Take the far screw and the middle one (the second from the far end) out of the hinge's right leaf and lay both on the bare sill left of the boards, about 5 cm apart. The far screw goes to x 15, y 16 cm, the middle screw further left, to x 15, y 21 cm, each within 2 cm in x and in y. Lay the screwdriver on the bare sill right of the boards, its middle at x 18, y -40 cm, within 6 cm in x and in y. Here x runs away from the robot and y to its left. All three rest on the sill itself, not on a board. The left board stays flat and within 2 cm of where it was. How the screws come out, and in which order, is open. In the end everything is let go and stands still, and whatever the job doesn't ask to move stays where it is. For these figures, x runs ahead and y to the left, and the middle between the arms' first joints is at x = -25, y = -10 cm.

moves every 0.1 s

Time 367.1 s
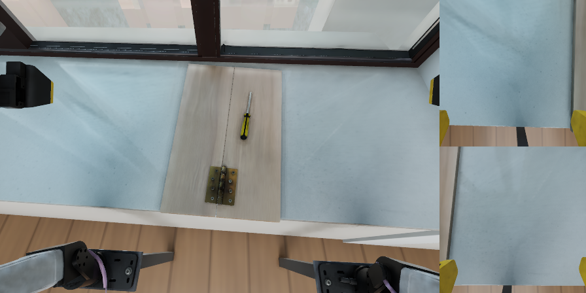C564 R592562299502587549600500497095 L415567304503590543600498498094

R487508498498496499500
R474515497496492498500
R465521495495489497500
R463520495496489497485
R466519496497490496485
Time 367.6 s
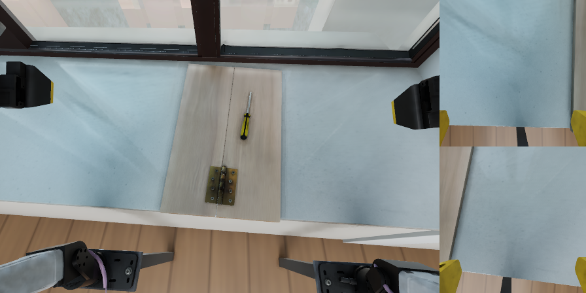C564 R580570297497591542599498512085 L415567304503590543600498498094

R466518497497490496492
R475513499498494497500
R475514500498494497485
R473516500498494497485
R466521498496491497492
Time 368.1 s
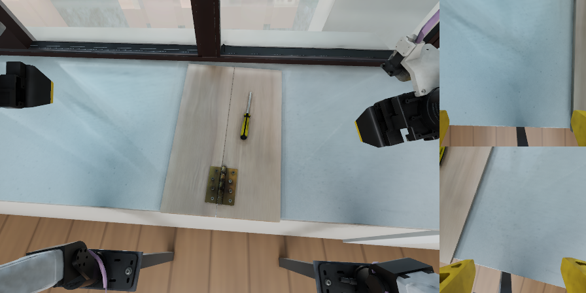C564 R567577295495593536596495528066 L415567304503590543600498498094

R473517499497494498500
R474518500496494498485
R471519500496493497485
R465523499495491497492
R472520500496493497500
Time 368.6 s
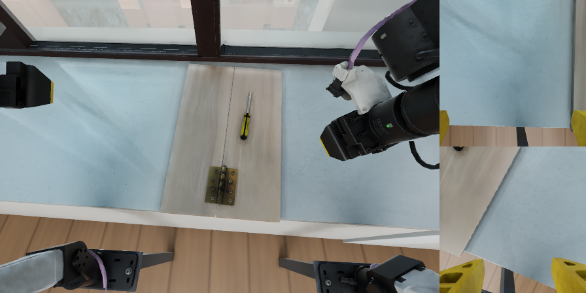C564 R553585293493596528590494542052 L415567304503590543600498498094

R473519500496494497485
R471519499496493497485
R464523498495490497492
R472520498496493497500
R472520498496493497485
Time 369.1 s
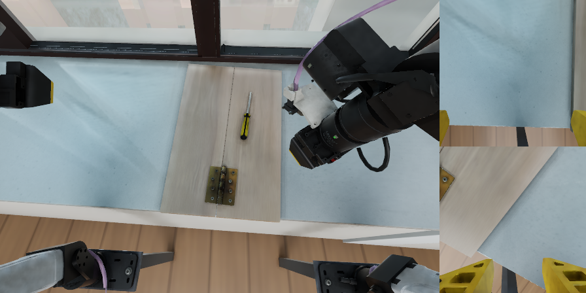C564 R541592291494598521584494554034 L415567304503590543600498498094

R470520498496492497485
R464524497495490497492
R471519498496492497500
R471518499496492498491
R468517498496491499491
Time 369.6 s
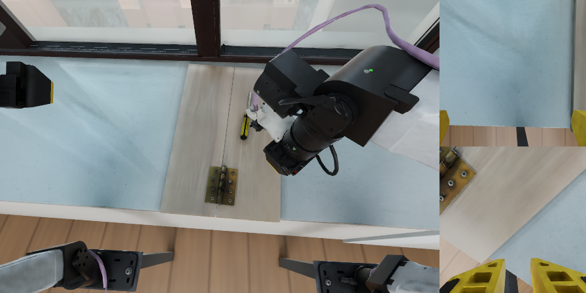C564 R530601289497599514576494565017 L415567304503590543600498498094

R461520498495489499495
R467516498496491499500
R469518498496490499500
R469519498495489499500
R468521498495488499500
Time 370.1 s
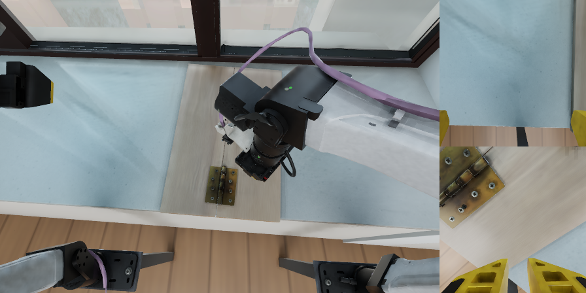C564 R518610288500600507567495574015 L415567304503590543600498498094

R470520497495489499500
R476517496495490500500
R480513497496492500500
R483511498497493500500
R486510497497494500500
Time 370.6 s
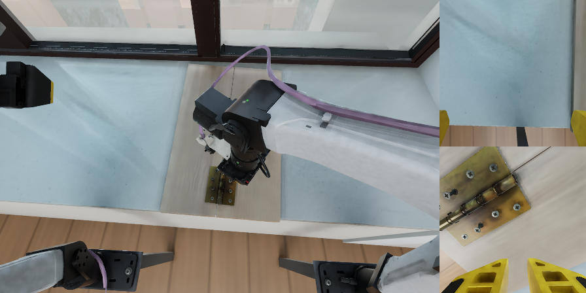C564 R511618288501600503559497581015 L415567304503590543600498498094

R488508497497494500500
R489507497497495500500
R489506498497495500500
R490507497497495500500
R490507497497495500500
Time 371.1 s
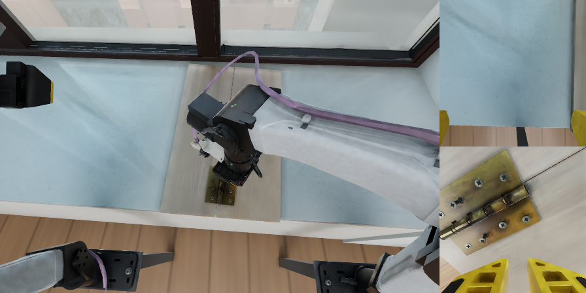C564 R508621288501600501555498583015 L415567304503590543600498498094

R492505496497496500500
R493503497498497500500
R495501497
R496501497
R496501497
R497501497
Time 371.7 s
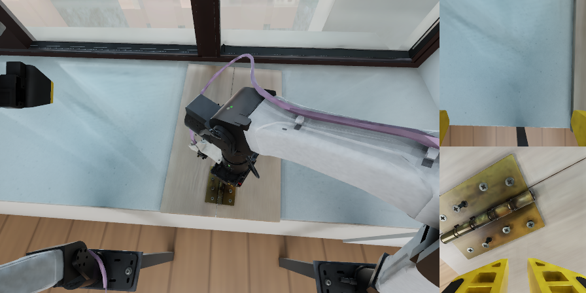C564 R507621287501600501554499584015 L415567304503590543600498498094

R497501497
R499501498
hold
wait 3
R499507498
R497514498
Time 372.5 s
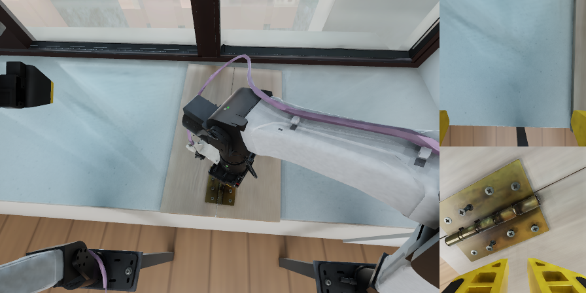C564 R506622287501600500552500585015 L415567304503590543600498498094

R497514498
R498517498499501499500
R499517498
R499518498
R500516497
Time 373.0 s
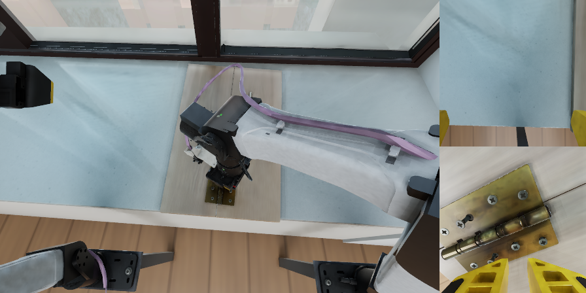C564 R504627287501600499551500586015 L415567304503590543600498498094

R500515498
R501514498
R502515498
R502515498
R502512498
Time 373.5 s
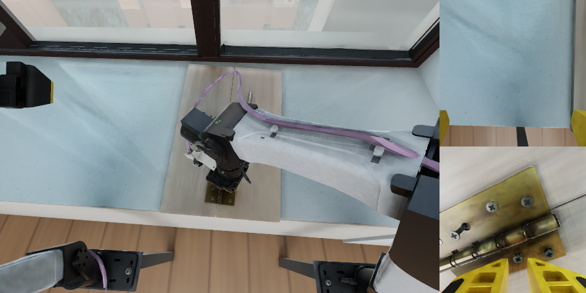C564 R504630287501600499551500586015 L415567304503590543600498498094

R502509498
R502507498
R503506498
R503506498
R503506497
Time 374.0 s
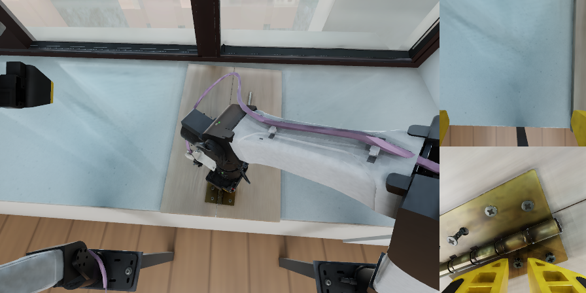C564 R504631287501600499552500586015 L415567304503590543600498498094

R503505498
R502503499
hold
hold
hold
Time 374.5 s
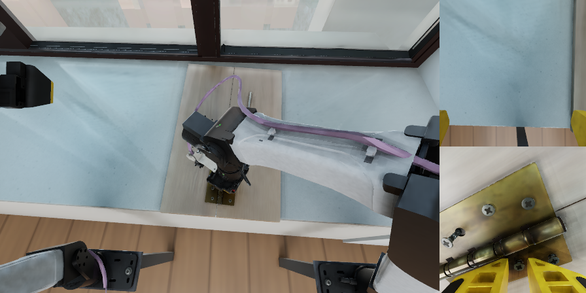C564 R504632286502600499553500585015 L415567304503590543600498498094

R500500501
R499500502
R499500502500500500486
R499500502500500500486
R499499502500500500495
R499499502500500500495
R499499502500500500495
R498500503500479500495
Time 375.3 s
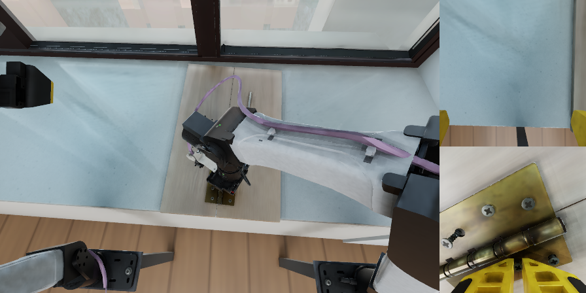C564 R504632286502600499552500585006 L415567304503590543600498498094

R498500503500459500495
R499500502500441501495
R499500502500432501495
R499500501500427501495
R499500501500425501495
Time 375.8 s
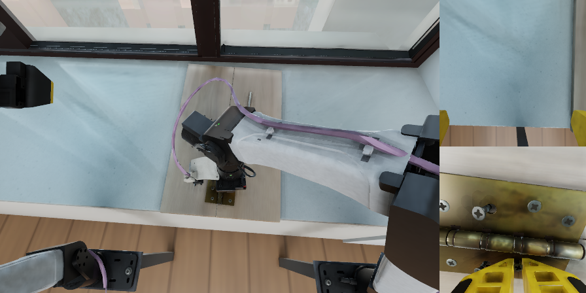C564 R504632286503600498488502599006 L415567304503590543600498498094

R499500501500424501495
R499500501500424501495
R499495501500436501495
R499490500500448501495
R499478501500466501495
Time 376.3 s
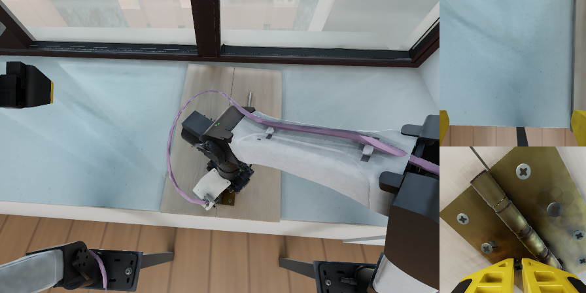C564 R504632286503600498423504564006 L415567304503590543600498498094

R498466501500479501495
R498469501500489501495
R499477500501493502495
R500485499501496502495
R503488497500497501495
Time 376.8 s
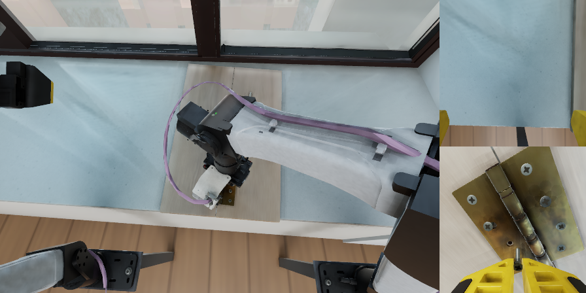C564 R503627288503600499416503555006 L415567304503590543600498498094

R503489497
R503488497
R503489497
R502490497
R501494498
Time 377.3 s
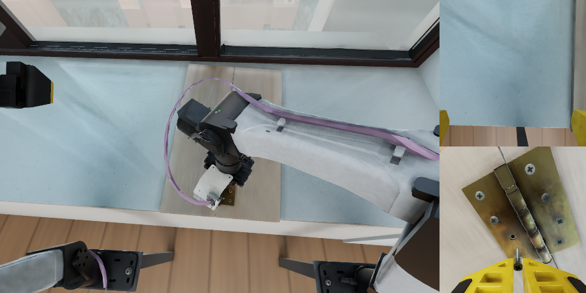C564 R504624287502600499415502553006 L415567304503590543600498498094

hold
R501502499
R500502500
R500502500
R500502501
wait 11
R491492505499504504495
R483482509498509507495
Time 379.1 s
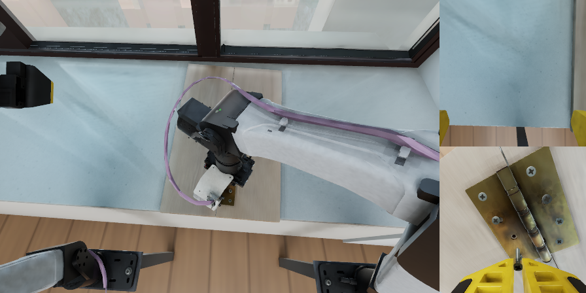C564 R503622287500600499415501553006 L415567304503590543600498498094

R472480516497515512495
R468484519496520514495
R467494518494522514495
R465500518493523515495
R460501520493524517495
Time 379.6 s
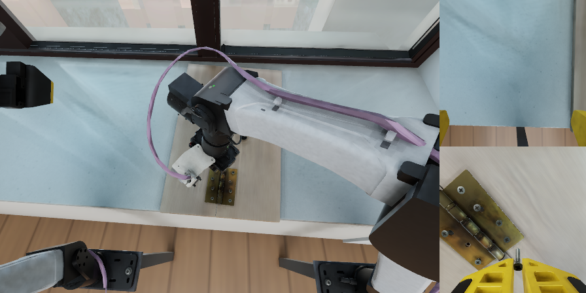C564 R491618294484599496429491570006 L415567304503590543600498498094

R458499523494524518495
R455497526495525519495
R454496527496525520495
R454496527496525520495
R454496528496525521495
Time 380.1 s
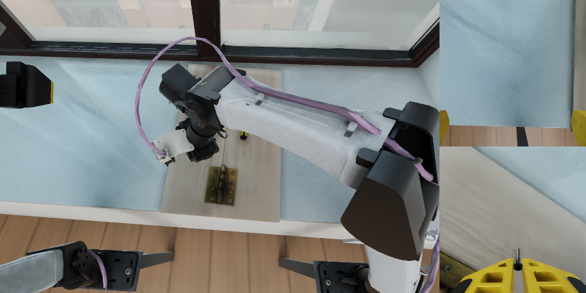C564 R477619301464593498454484588006 L415567304503590543600498498094

R452495530496525521495
R452494531496525522495
R451492532497525522495
R451492531497524523495
R450490532497524523495
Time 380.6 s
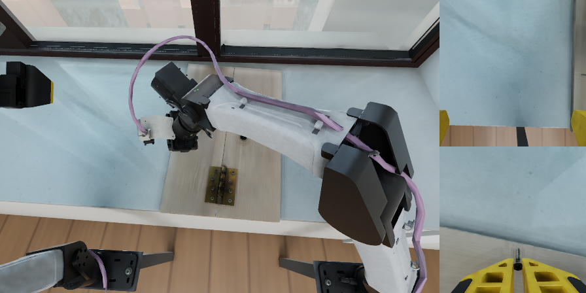C564 R464621310447585506485483597006 L415567304503590543600498498094

R449489533498525523495
R448488533498525524495
R448487531498524524495
R449489531499525523495
R450490533499525523495
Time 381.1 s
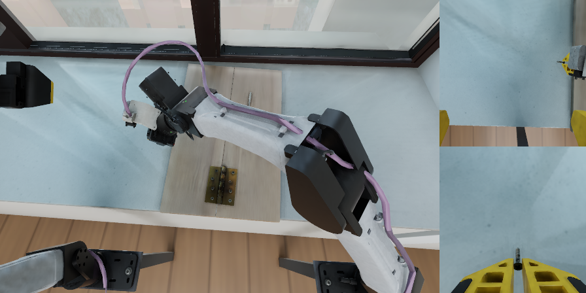C564 R448623319434573518515489598006 L415567304503590543600498498094

R453494533500526523495
R455497533500526523495
R461502530500524521495
R466503527501520519495
R472501524502517517495
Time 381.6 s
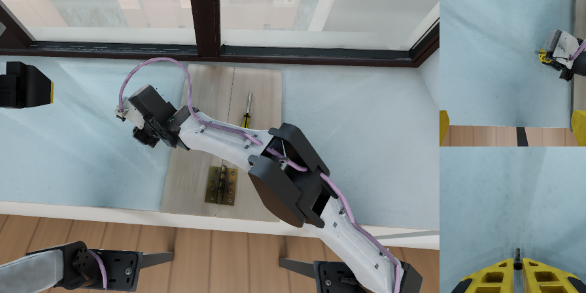C564 R436631326429563532540497592006 L415567304503590543600498498094

R479493520503512514495
R482491517504509512495
R484490514505506510495
R484491512505505509495
R486495510504504507495
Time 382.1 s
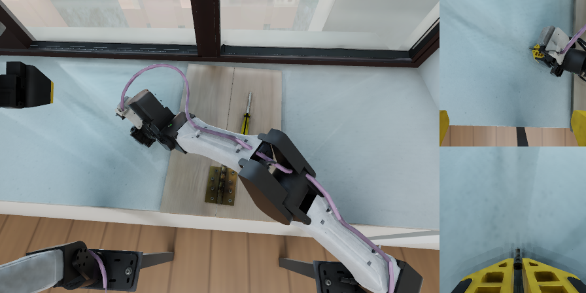C564 R433634329428559537546500589006 L415567304503590543600498498094

R487497508504503506495
R488497507504503506495
R489500507503503505495
R490502507503503505495
R491502506503502505495
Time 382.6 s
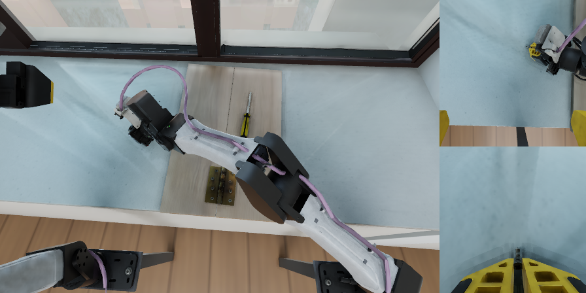C564 R430635331427556538546500589006 L415567304503590543600498498094

R494502504502502504495
R495502503502502503495
R495502503502503503495
R495502503502503503495
R495502503502503503495
R496502502501502502495
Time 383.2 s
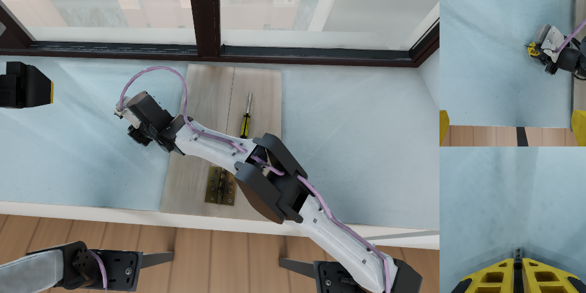C564 R429635331426554540547500588006 L415567304503590543600498498094

R497501502
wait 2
R501501500
R501501499
R501501499
R502501499
R501501499
R501501499
R501501499
hold
R501501499
R501501499
R501501499
hold
R501502499
R501501499
R501501499
R501501499500500500514
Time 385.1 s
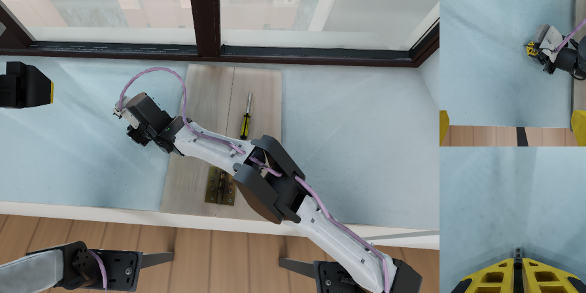C564 R429635332426553541548500588007 L415567304503590543600498498094

R501501500500500500509
R501501500500500500506
hold
hold
hold
hold
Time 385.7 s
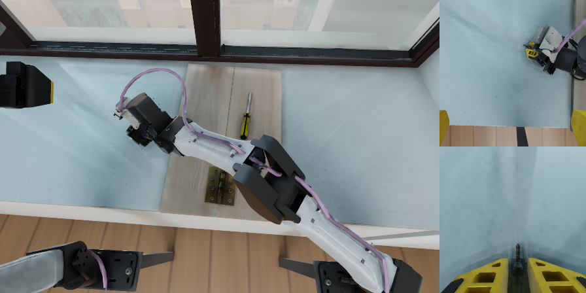C564 R429636332426554541548500588015 L415567304503590543600498498094

R507481497
R514464493
R528452485495503495500
R536439483492506492500
R538437484492508492500
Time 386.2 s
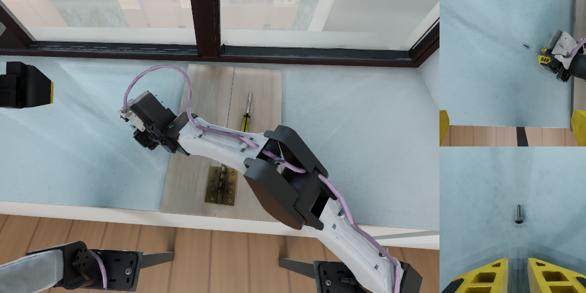C564 R439631325434566537551502586015 L415567304503590543600498498094

R537441485493509494500
R538457485492509493500
R528475490494507495500
R529485489494507494500
R533486488493507494500
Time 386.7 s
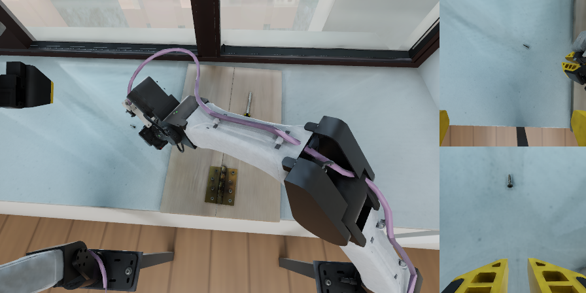C564 R452624318447578533558505581015 L415567304503590543600498498094

R538481485492508493500
R525471492497506498500
R524468492497507498500
R528472491496507497500
R537477487493508494500
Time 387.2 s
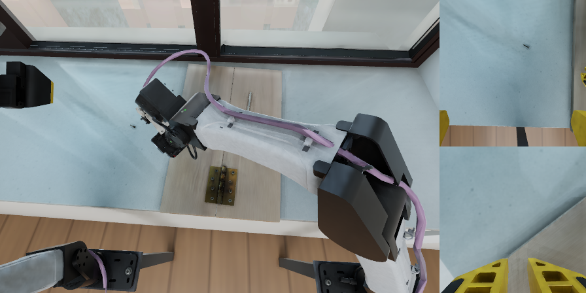C564 R465623310459587527564506577015 L415567304503590543600498498094

R528479492496507496500
R529478492496507496500
R532480490495508495500
R539481486493508493500
R529479492496507496500
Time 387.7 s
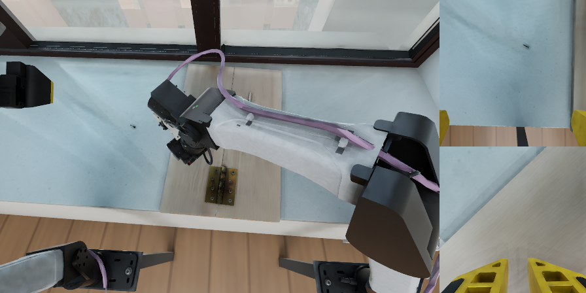C564 R478622304472594520570506571015 L415567304503590543600498498094

R530480491496507495500
R532482489495508494500
R539484484492508492500
R530484490495507495500
R531487490495507495500
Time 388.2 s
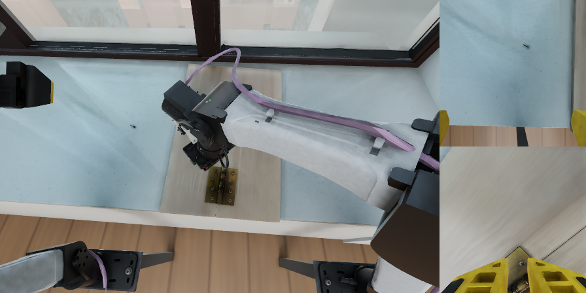C564 R489621299484598513575504566015 L415567304503590543600498498094

R531490488494507494500
R533492486494507493500
R528491489495506495500
R523494492496506496500
R517495496497505498500
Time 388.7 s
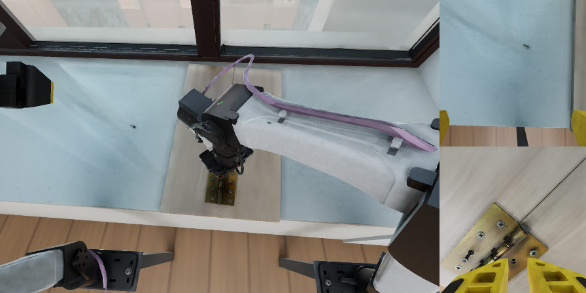C564 R501624293496600503580501560015 L415567304503590543600498498094

R513496498498505498500
R509495499499504499500
R507494499499503500500
R506495500500503500500
R506495500500503500500
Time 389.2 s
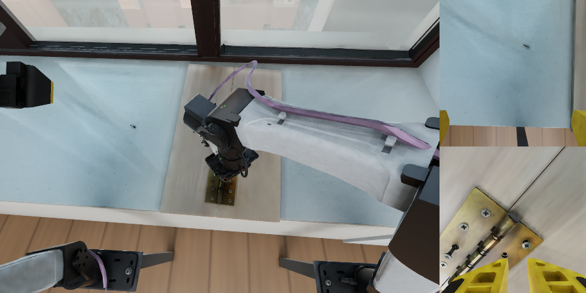C564 R505626291501600500582500558015 L415567304503590543600498498094

R506495501500503500500
R506495501500503500500
R504493502
R503492503
R501490504
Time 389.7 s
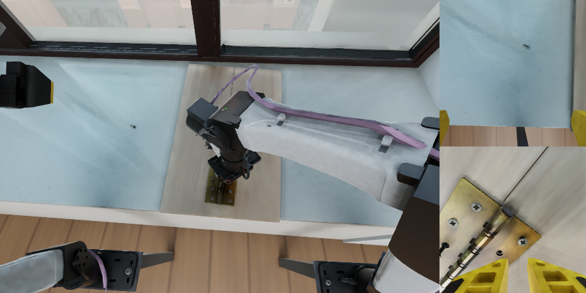C564 R507628290503600498583499556015 L415567304503590543600498498094

R500490504
R500490504
R500490504
R500490504
R499491504
R498493503
R497495502
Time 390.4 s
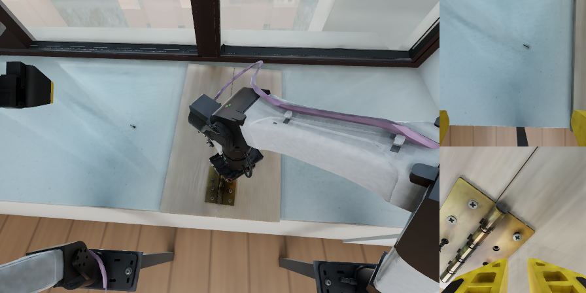C564 R507626290502600499583499555015 L415567304503590543600498498094

R497497502
R497498502
R498499501
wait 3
R498505503
R497509506499500501500
R497510506
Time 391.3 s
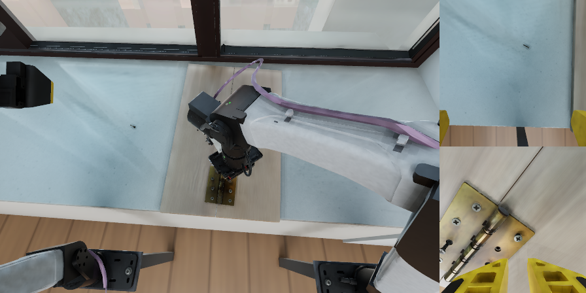C564 R507625291501600500584500555015 L415567304503590543600498498094

R497514506
R497517504
R497520504
R498521503
R499522502
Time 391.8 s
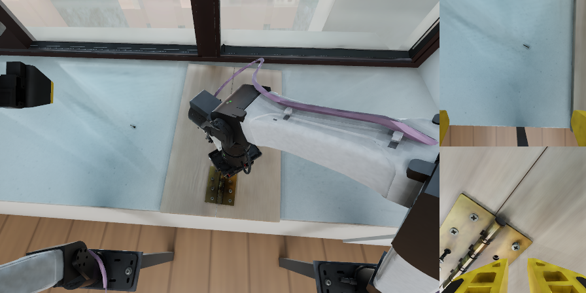C564 R506626293500600501584500554015 L415567304503590543600498498094

R500523500
R500524499497499498500
R502523498497499498500
R503522497497499498500
R503520497497499498500
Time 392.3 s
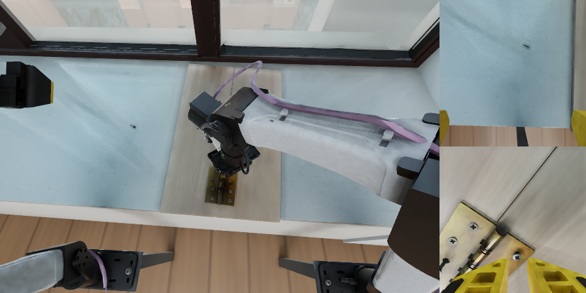C564 R506628294499600501584500554015 L415567304503590543600498498094

R503518497497499498500
R502517497497499498500
R503517497497499498500
R503515497497499497500
R502510498498499498500
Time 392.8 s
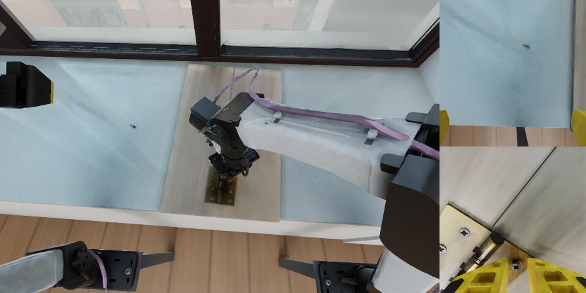C564 R506632293501600499584500554015 L415567304503590543600498498094

R501504499
hold
hold
R500500499500500500486
R500500499500500500486
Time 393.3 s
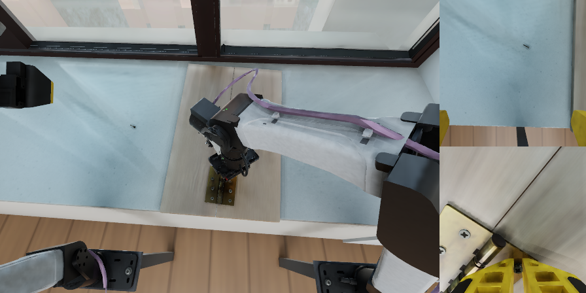C564 R506632293500600498584500555006 L415567304503590543600498498094

R500500499500500500495
R500500499500500500495
R500500499500480500495
R500500499500459500495
R500500499500442500495
R501500499500434500495
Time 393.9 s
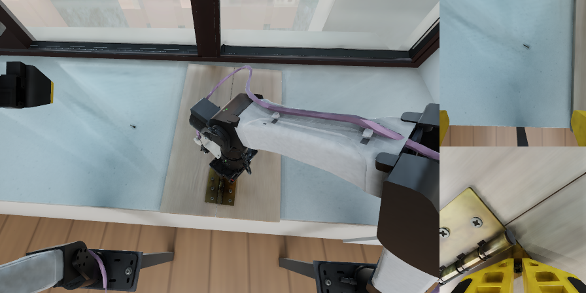C564 R506632293500600498560501580006 L415567304503590543600498498094

R501500499500429500495
R501500499501427500495
R501500499501426500495
R501500499501426499495
R501495499501438499495
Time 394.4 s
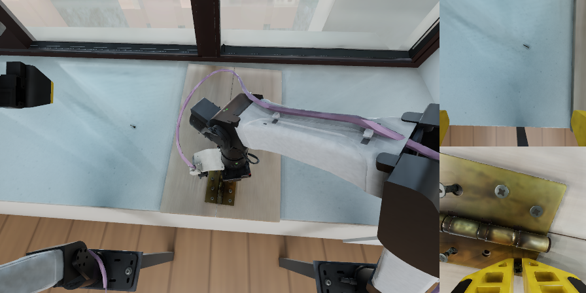C564 R506632292500600497479503598006 L415567304503590543600498498094

R501490500501450499495
R501478501501468499495
R500466502502481500495
R500468502502490500495
R500475502502495500495
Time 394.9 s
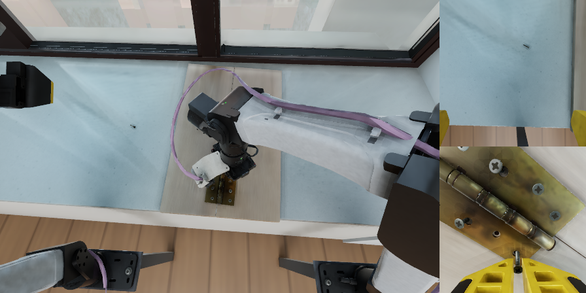C564 R506629292501600496447504585006 L415567304503590543600498498094

R501480501503497500495
R500482501503498501495
R500483502
R500483502
R499484502
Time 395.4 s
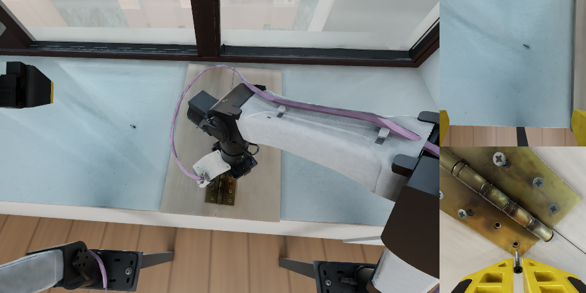C564 R506626293502600498446503584006 L415567304503590543600498498094

R499488500
R500494499
hold
R501502499
R500502500
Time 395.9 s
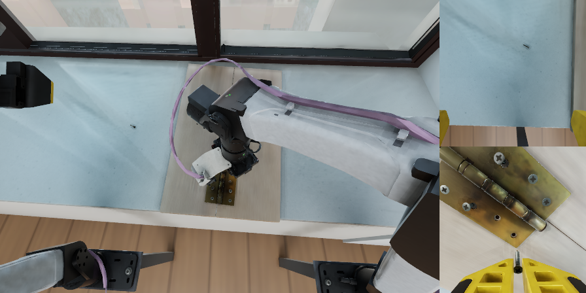C564 R506623293501600499446501584006 L415567304503590543600498498094

R499502500
R499502500
R499502500
R499502500
R499502500
R499502500
R500502500
hold
R499502500
R499502500
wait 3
R490492505499505504495
R481482511499510508495
R470481517499515513495
R466486518498518515495
R477497511496515510495
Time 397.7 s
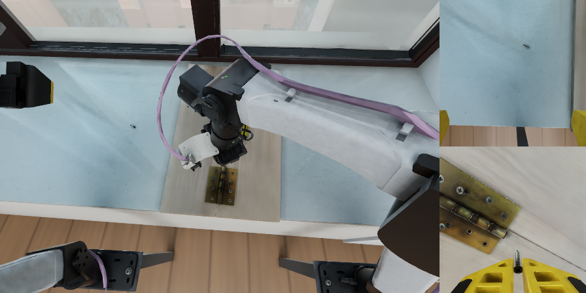C564 R497617299488599501456493589006 L415567304503590543600498498094

R473503513496516511495
R468503517497518513495
R471501516498515512495
R467499520499516514495
R464499522499518516495
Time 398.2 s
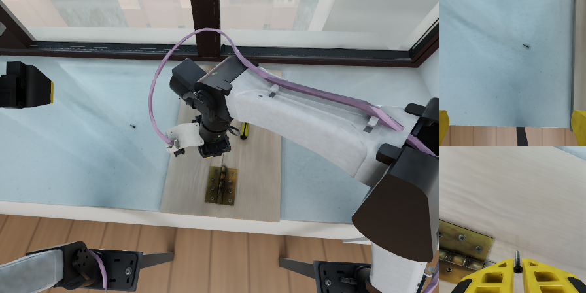C564 R488618303476597502473492596006 L415567304503590543600498498094

R469500519499515513495
R466500521499516515495
R462500523499518516495
R468498520500515514495
R464498523500516516495
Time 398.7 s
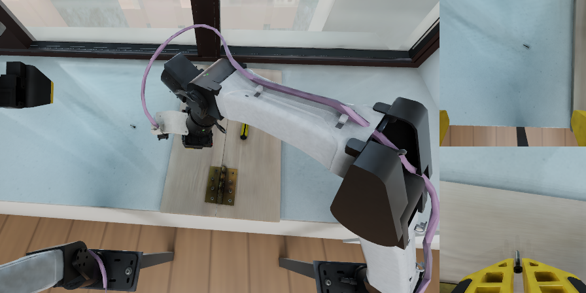C564 R477619310464593506492490599006 L415567304503590543600498498094

R460497524500517517495
R465497521501514515495
R462497523501516516495
R460496524500517517495
R463495520501514516495
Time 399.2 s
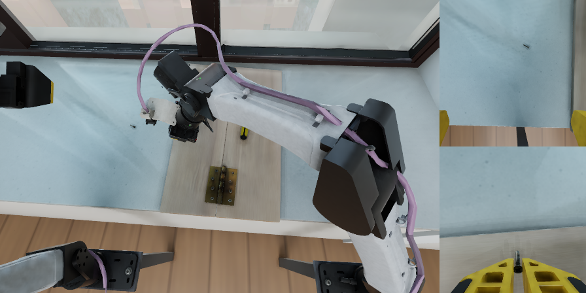C564 R467620318452587514513491599006 L415567304503590543600498498094

R460497521501515517495
R457497522501517518495
R463497520502514516495
R461501522502515517495
R461503525502518518495
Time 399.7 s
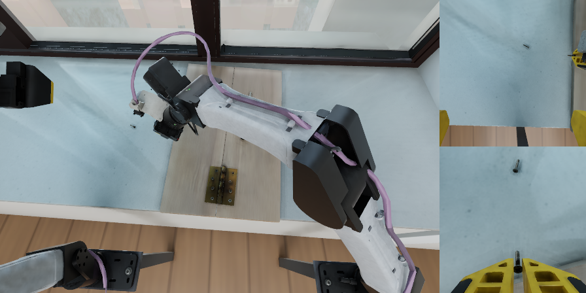C564 R455623323443579522530495595006 L415567304503590543600498498094

R466500524503515515495
R468505522503515515495
R472506519504513514495
R472506520504513514495
R477504517504511512495
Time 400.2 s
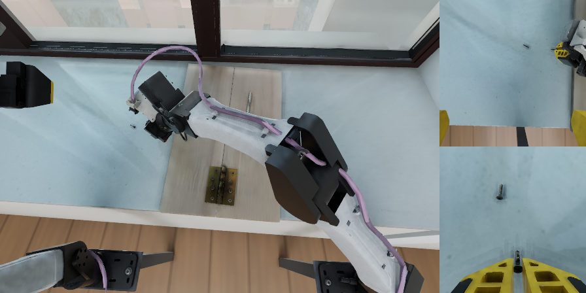C564 R447630328438573530544500590006 L415567304503590543600498498094

R481503514504508510495
R484500512505505508495
R485499512505504507495
R486500510505503506495
R487501509504502505495
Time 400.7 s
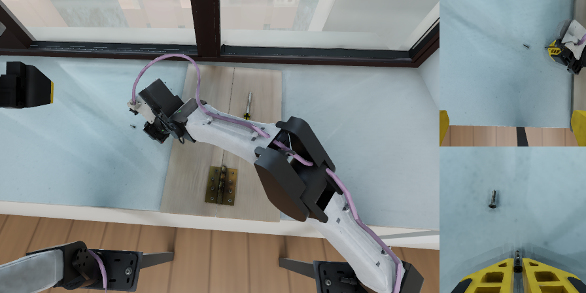C564 R444633330436570533547502588006 L415567304503590543600498498094

R487501508504502505495
R488503507504502504495
R489505506503502503495
R491505504503502503495
R493505503502502502495
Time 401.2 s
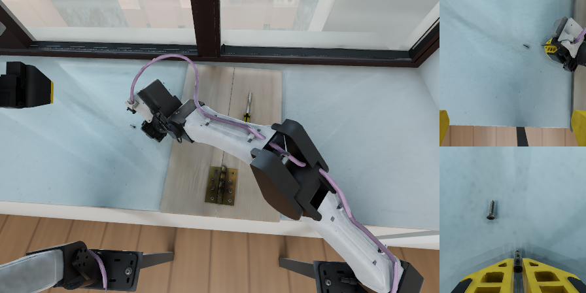C564 R442634332435568534547501588006 L415567304503590543600498498094

R495505502
R495505502
R495505502
R495504502
R496505501
R498504501
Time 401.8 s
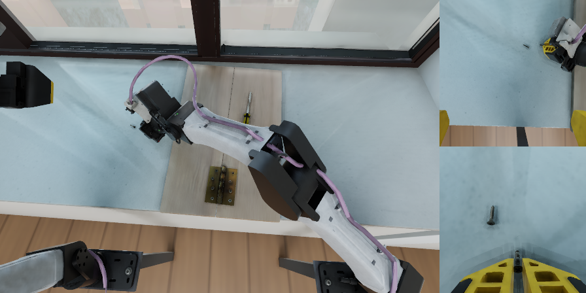C564 R440634332434566536549501587006 L415567304503590543600498498094

R500504500
R501504500
R502504500
R502504499
R502504499
R502504499
R502504499
R502504499
R502504499
R502503499
R502504499
R502504499
R502503499
R502504499
R502503499
R502503499
R502504499
R502503499499500499514
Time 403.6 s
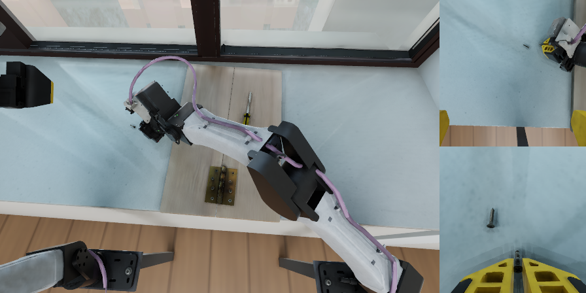C564 R440634332434565537549501587007 L415567304503590543600498498094

R502503499499500499509
R502503499499500499506
R498494502
R498495501
R498495501
R498495501
R508480499
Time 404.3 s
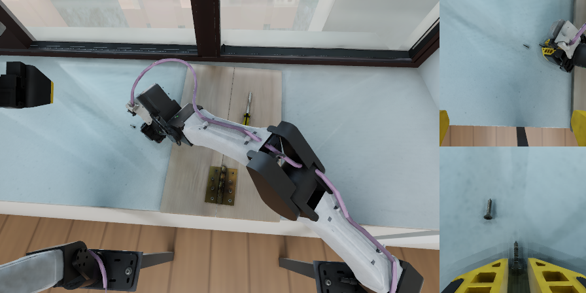C564 R441636332435567536549501587015 L415567304503590543600498498094

R518466496
R531457493500505500500
R537447494499509501500
R538442501500517502507
R536439506501522504507
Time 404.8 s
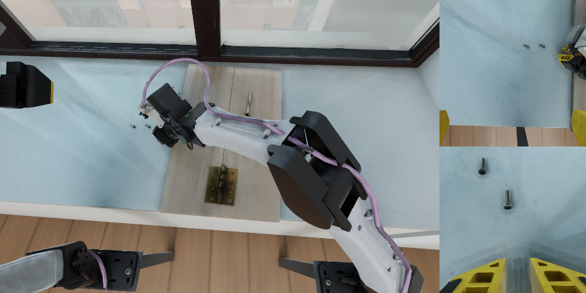C564 R454633326444575536556503583019 L415567304503590543600498498094

R537442508501526504511
R540449508501527504507
R543457508500528503511
R546463509500529503507
R546464509500529503511
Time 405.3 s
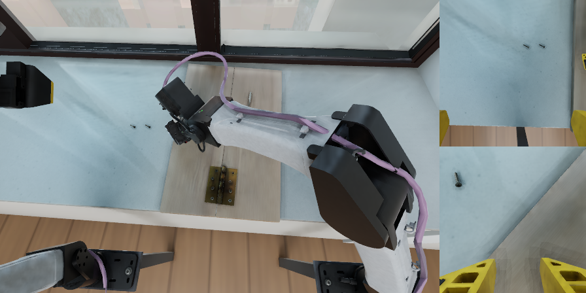C564 R471627326461580546579503561036 L415567304503590543600498498094

R547465508500529503507
R546464508500529502511
R547464507501529502507
R547466506501530502508
R549469504500530501505
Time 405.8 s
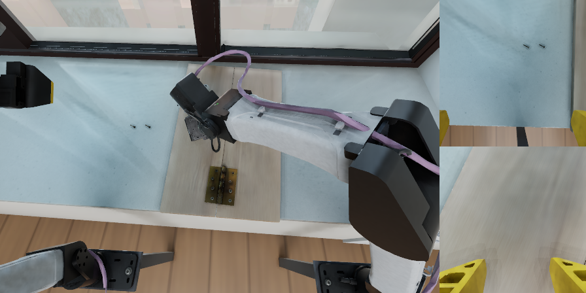C564 R488625326482585550595501532050 L415567304503590543600498498094

R550471504500529501500
R551474503500529500500
R549477502500528500500
R542478502501525500500
R535479501502521501500
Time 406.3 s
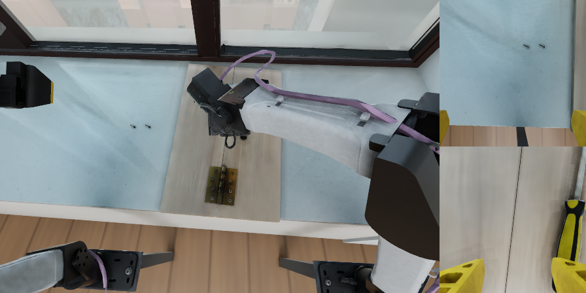C564 R505625326502589546600497501052 L415567304503590543600498498094

R529480501504516501500
R524479502505512502500
R518478504506509502500
R514477506507507503500
R512476507507505503500
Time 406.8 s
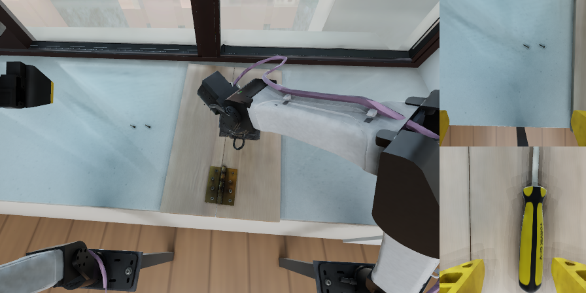C564 R513628324510590543599494489052 L415567304503590543600498498094

R511477507507505503500
R510476508508504503500
R509476508508504503500
R506475508508504504500
R502473510509503504500
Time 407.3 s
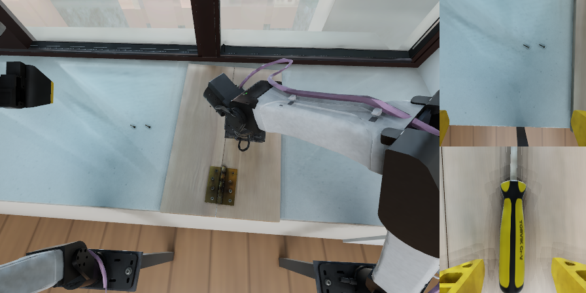C564 R516629324512590541599493486052 L415567304503590543600498498094

R501473510509503504500
R500473510509502504500
R500473510509502504500
R500473510509502504500
R500475509508502504500
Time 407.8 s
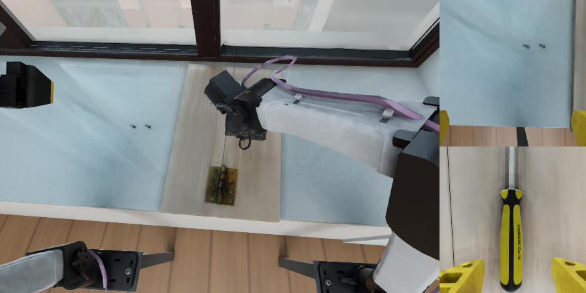C564 R516625325511589545599495485052 L415567304503590543600498498094

R500483507506501503500
R500494504
R500502501
R500505499
R500504499
R500504499
R500504499
R500504499
R500503499
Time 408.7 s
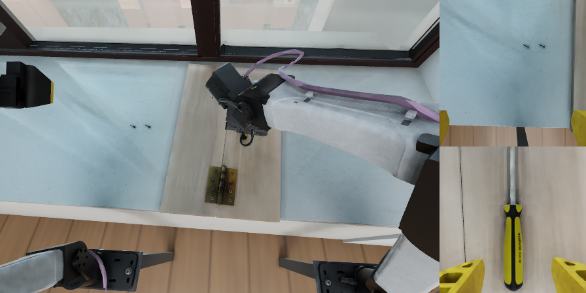C564 R517622326509587549599498484052 L415567304503590543600498498094

R499503500
R499503500
R499503500
R499502500
R499502500
R499502500
R499502500
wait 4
R499505504
R498510508500501500500
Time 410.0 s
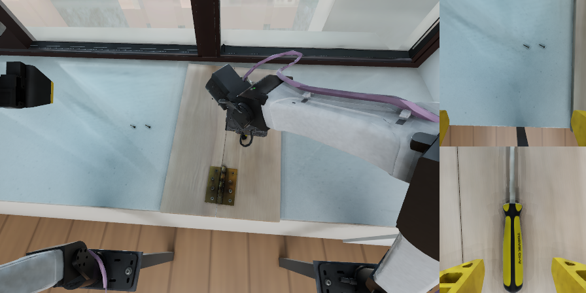C564 R517623326510587548599497484052 L415567304503590543600498497094

R498511508
R499510508500501501492
R498506508501501501492
R498505508502501502495
R497507507
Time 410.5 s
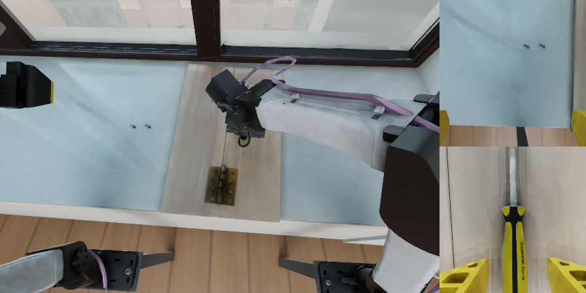C564 R516628328511588547598496483045 L415567304503590543600498497094

R498504506
R499505504501500501494
R500507503500500501494
R500509502
R501509500
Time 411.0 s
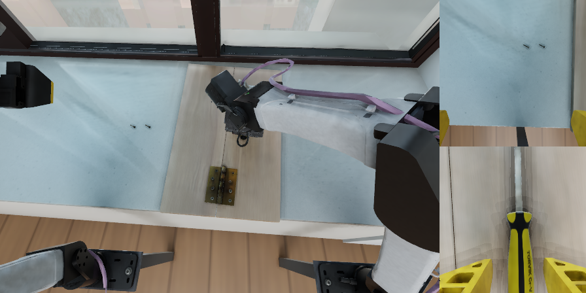C564 R516630330510587548598498482039 L415567304503590543600498497094

R501507499
R502505498
R502505498
R502505498
R502505498
R502505498
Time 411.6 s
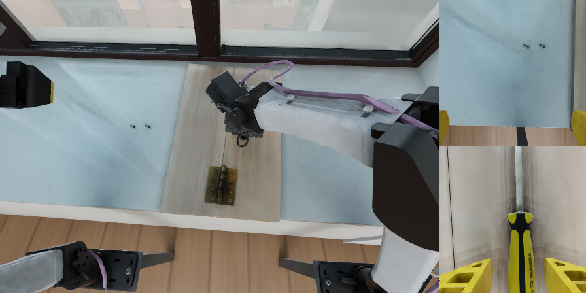C564 R516631330510587548598498482039 L415567304503590543600498497094

R501503498
R501502499
hold
hold
hold
R500500500500500500461
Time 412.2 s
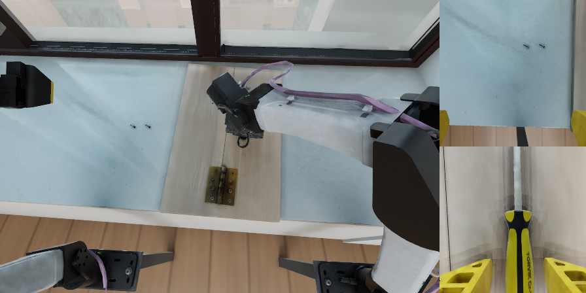C564 R516631329510587547598498483029 L415567304503590543600498497094

R500500500500500500461
R500500500500500500483
R500500500500500500483
R500500500501500500483
R509484499
R517468499
R531463498
R540459498
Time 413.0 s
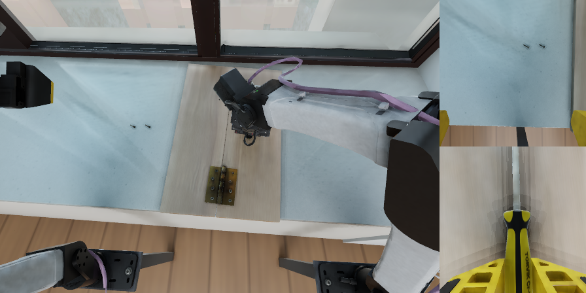C564 R522628329511588546598497482019 L415567304503590543600498497094

R543460497
R529468498
R528477497
R530484497502498501490
R537486496502498501490
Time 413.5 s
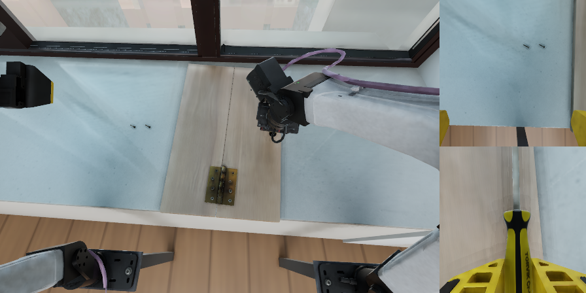C564 R538624327513589543598495481019 L415567304503590543600498497094

R529482502504498502490
R527479506506498503490
R528480506507497504490
R533483504506497503490
R526482505506497503490
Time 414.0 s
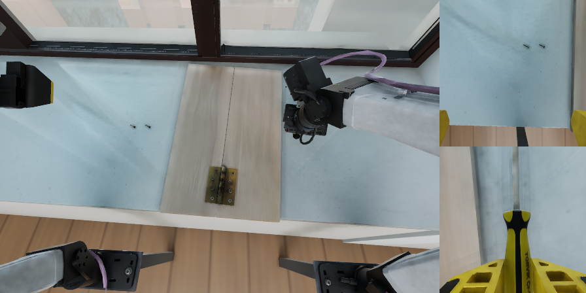C564 R554624326514590542598495480019 L415567304503590543600498497094

R525484507506497503490
R527487506507496503490
R533491504506496503490
R526488506507497502490
R521493509507497502490
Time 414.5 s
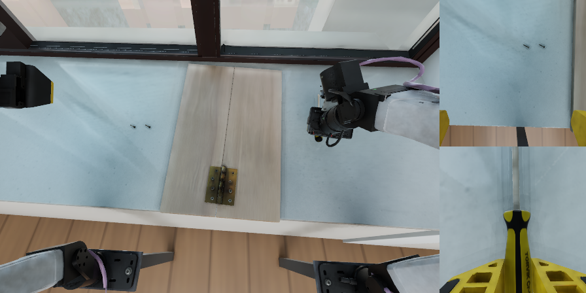C564 R569627325513590541598495479019 L415567304503590543600498497094

R515497510508496502490
R515501508508496502490
R516501509507497502490
R508494512508497502490
R502493514508497502490
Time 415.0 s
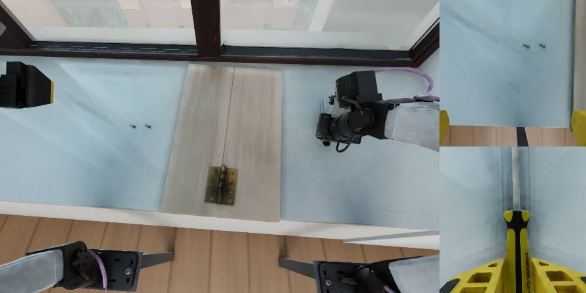C564 R576632324511590542598497481019 L415567304503590543600498497094

R499497512507498501490
R500500509506498501490
R501502508505499501490
R501502508504499501490
R501501509505499501490
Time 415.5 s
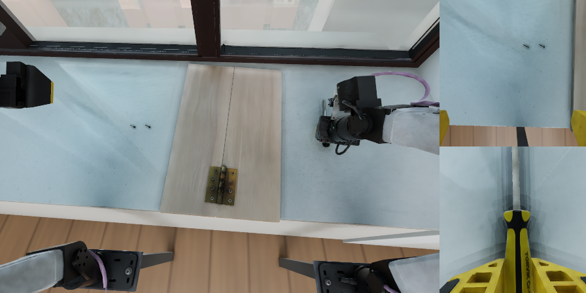C564 R577635325511589544598497482019 L415567304503590543600498498094

R501500509505499501490
R501501507504499501490
R500501506503499501490
R499500504
R498500502
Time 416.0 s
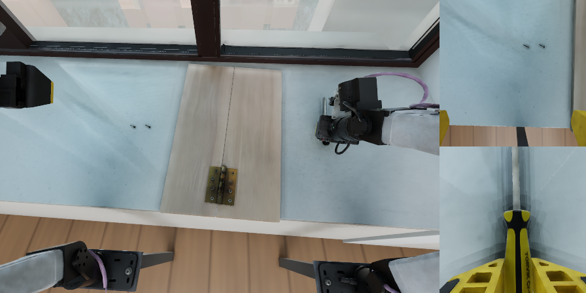C564 R577635327510588547598498482019 L415567304503590543600498497094

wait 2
R498500501
hold
R499500501500500501522
R499500500500500501522
R499500500500500501519
R500498501
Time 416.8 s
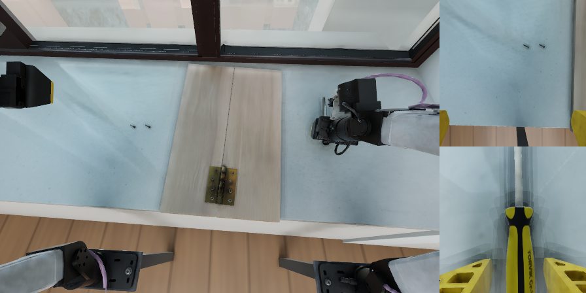C564 R577636326509588546599499483040 L415567304503590543600498497094

R500497502
R501497502
R499484498
R499472493
R498456487
R497442484
R496436482
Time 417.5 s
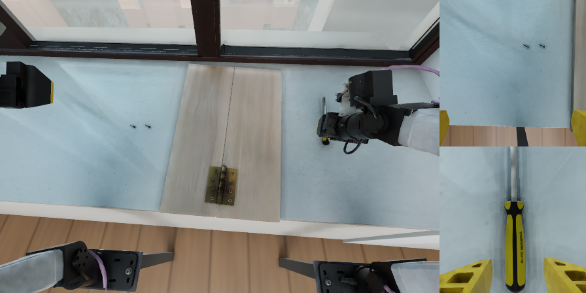C564 R577625323509587548599499483040 L415567304503590543600498497094

R496437479
R496458481
R498479484496501499500
R499495488496502499500
R499498492497502499500
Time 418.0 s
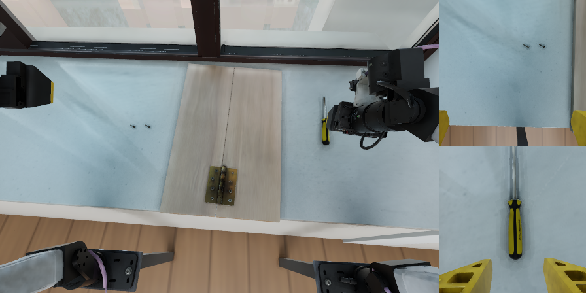C564 R576613320508587548599500483040 L415567304503590543600498497094

R499496496
R500495497
R500494498
R501494500
R500493502
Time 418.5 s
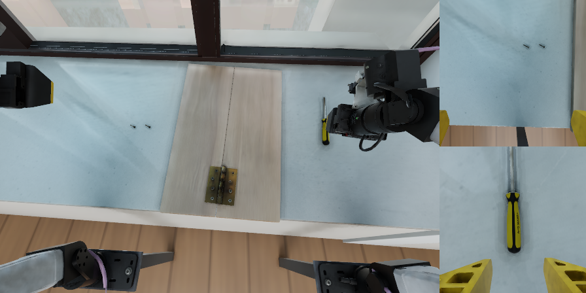C564 R576613318510588546598499482040 L415567304503590543600498497094

R500493503
R500495502
R500498501
hold
hold
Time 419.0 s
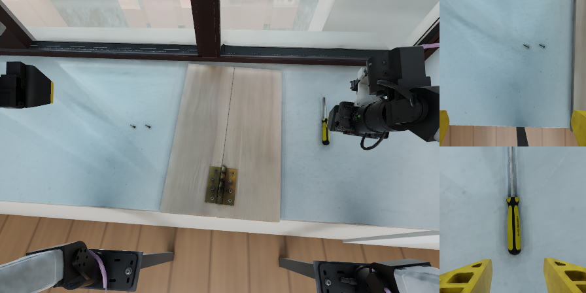C564 R576611319510587548598499482040 L415567304503590543600498497094

hold
hold
hold
hold
hold
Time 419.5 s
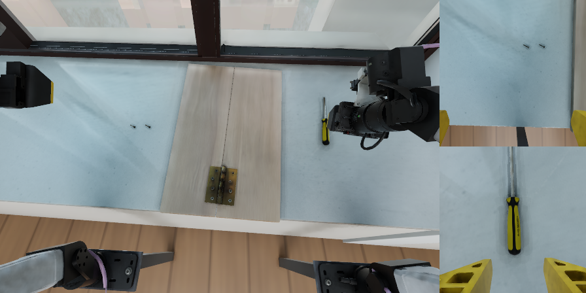C564 R576611319510587548598499482040 L415567304503590543600498497094

hold
hold
hold
hold
hold
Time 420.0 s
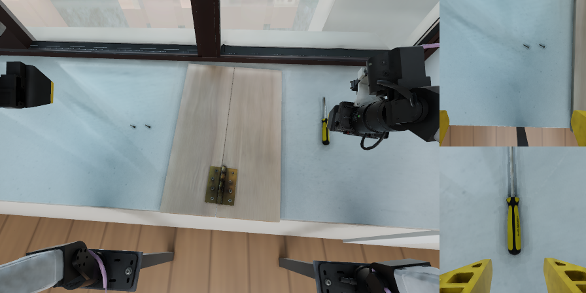C564 R576611319510587548598499482040 L415567304503590543600498497094

done
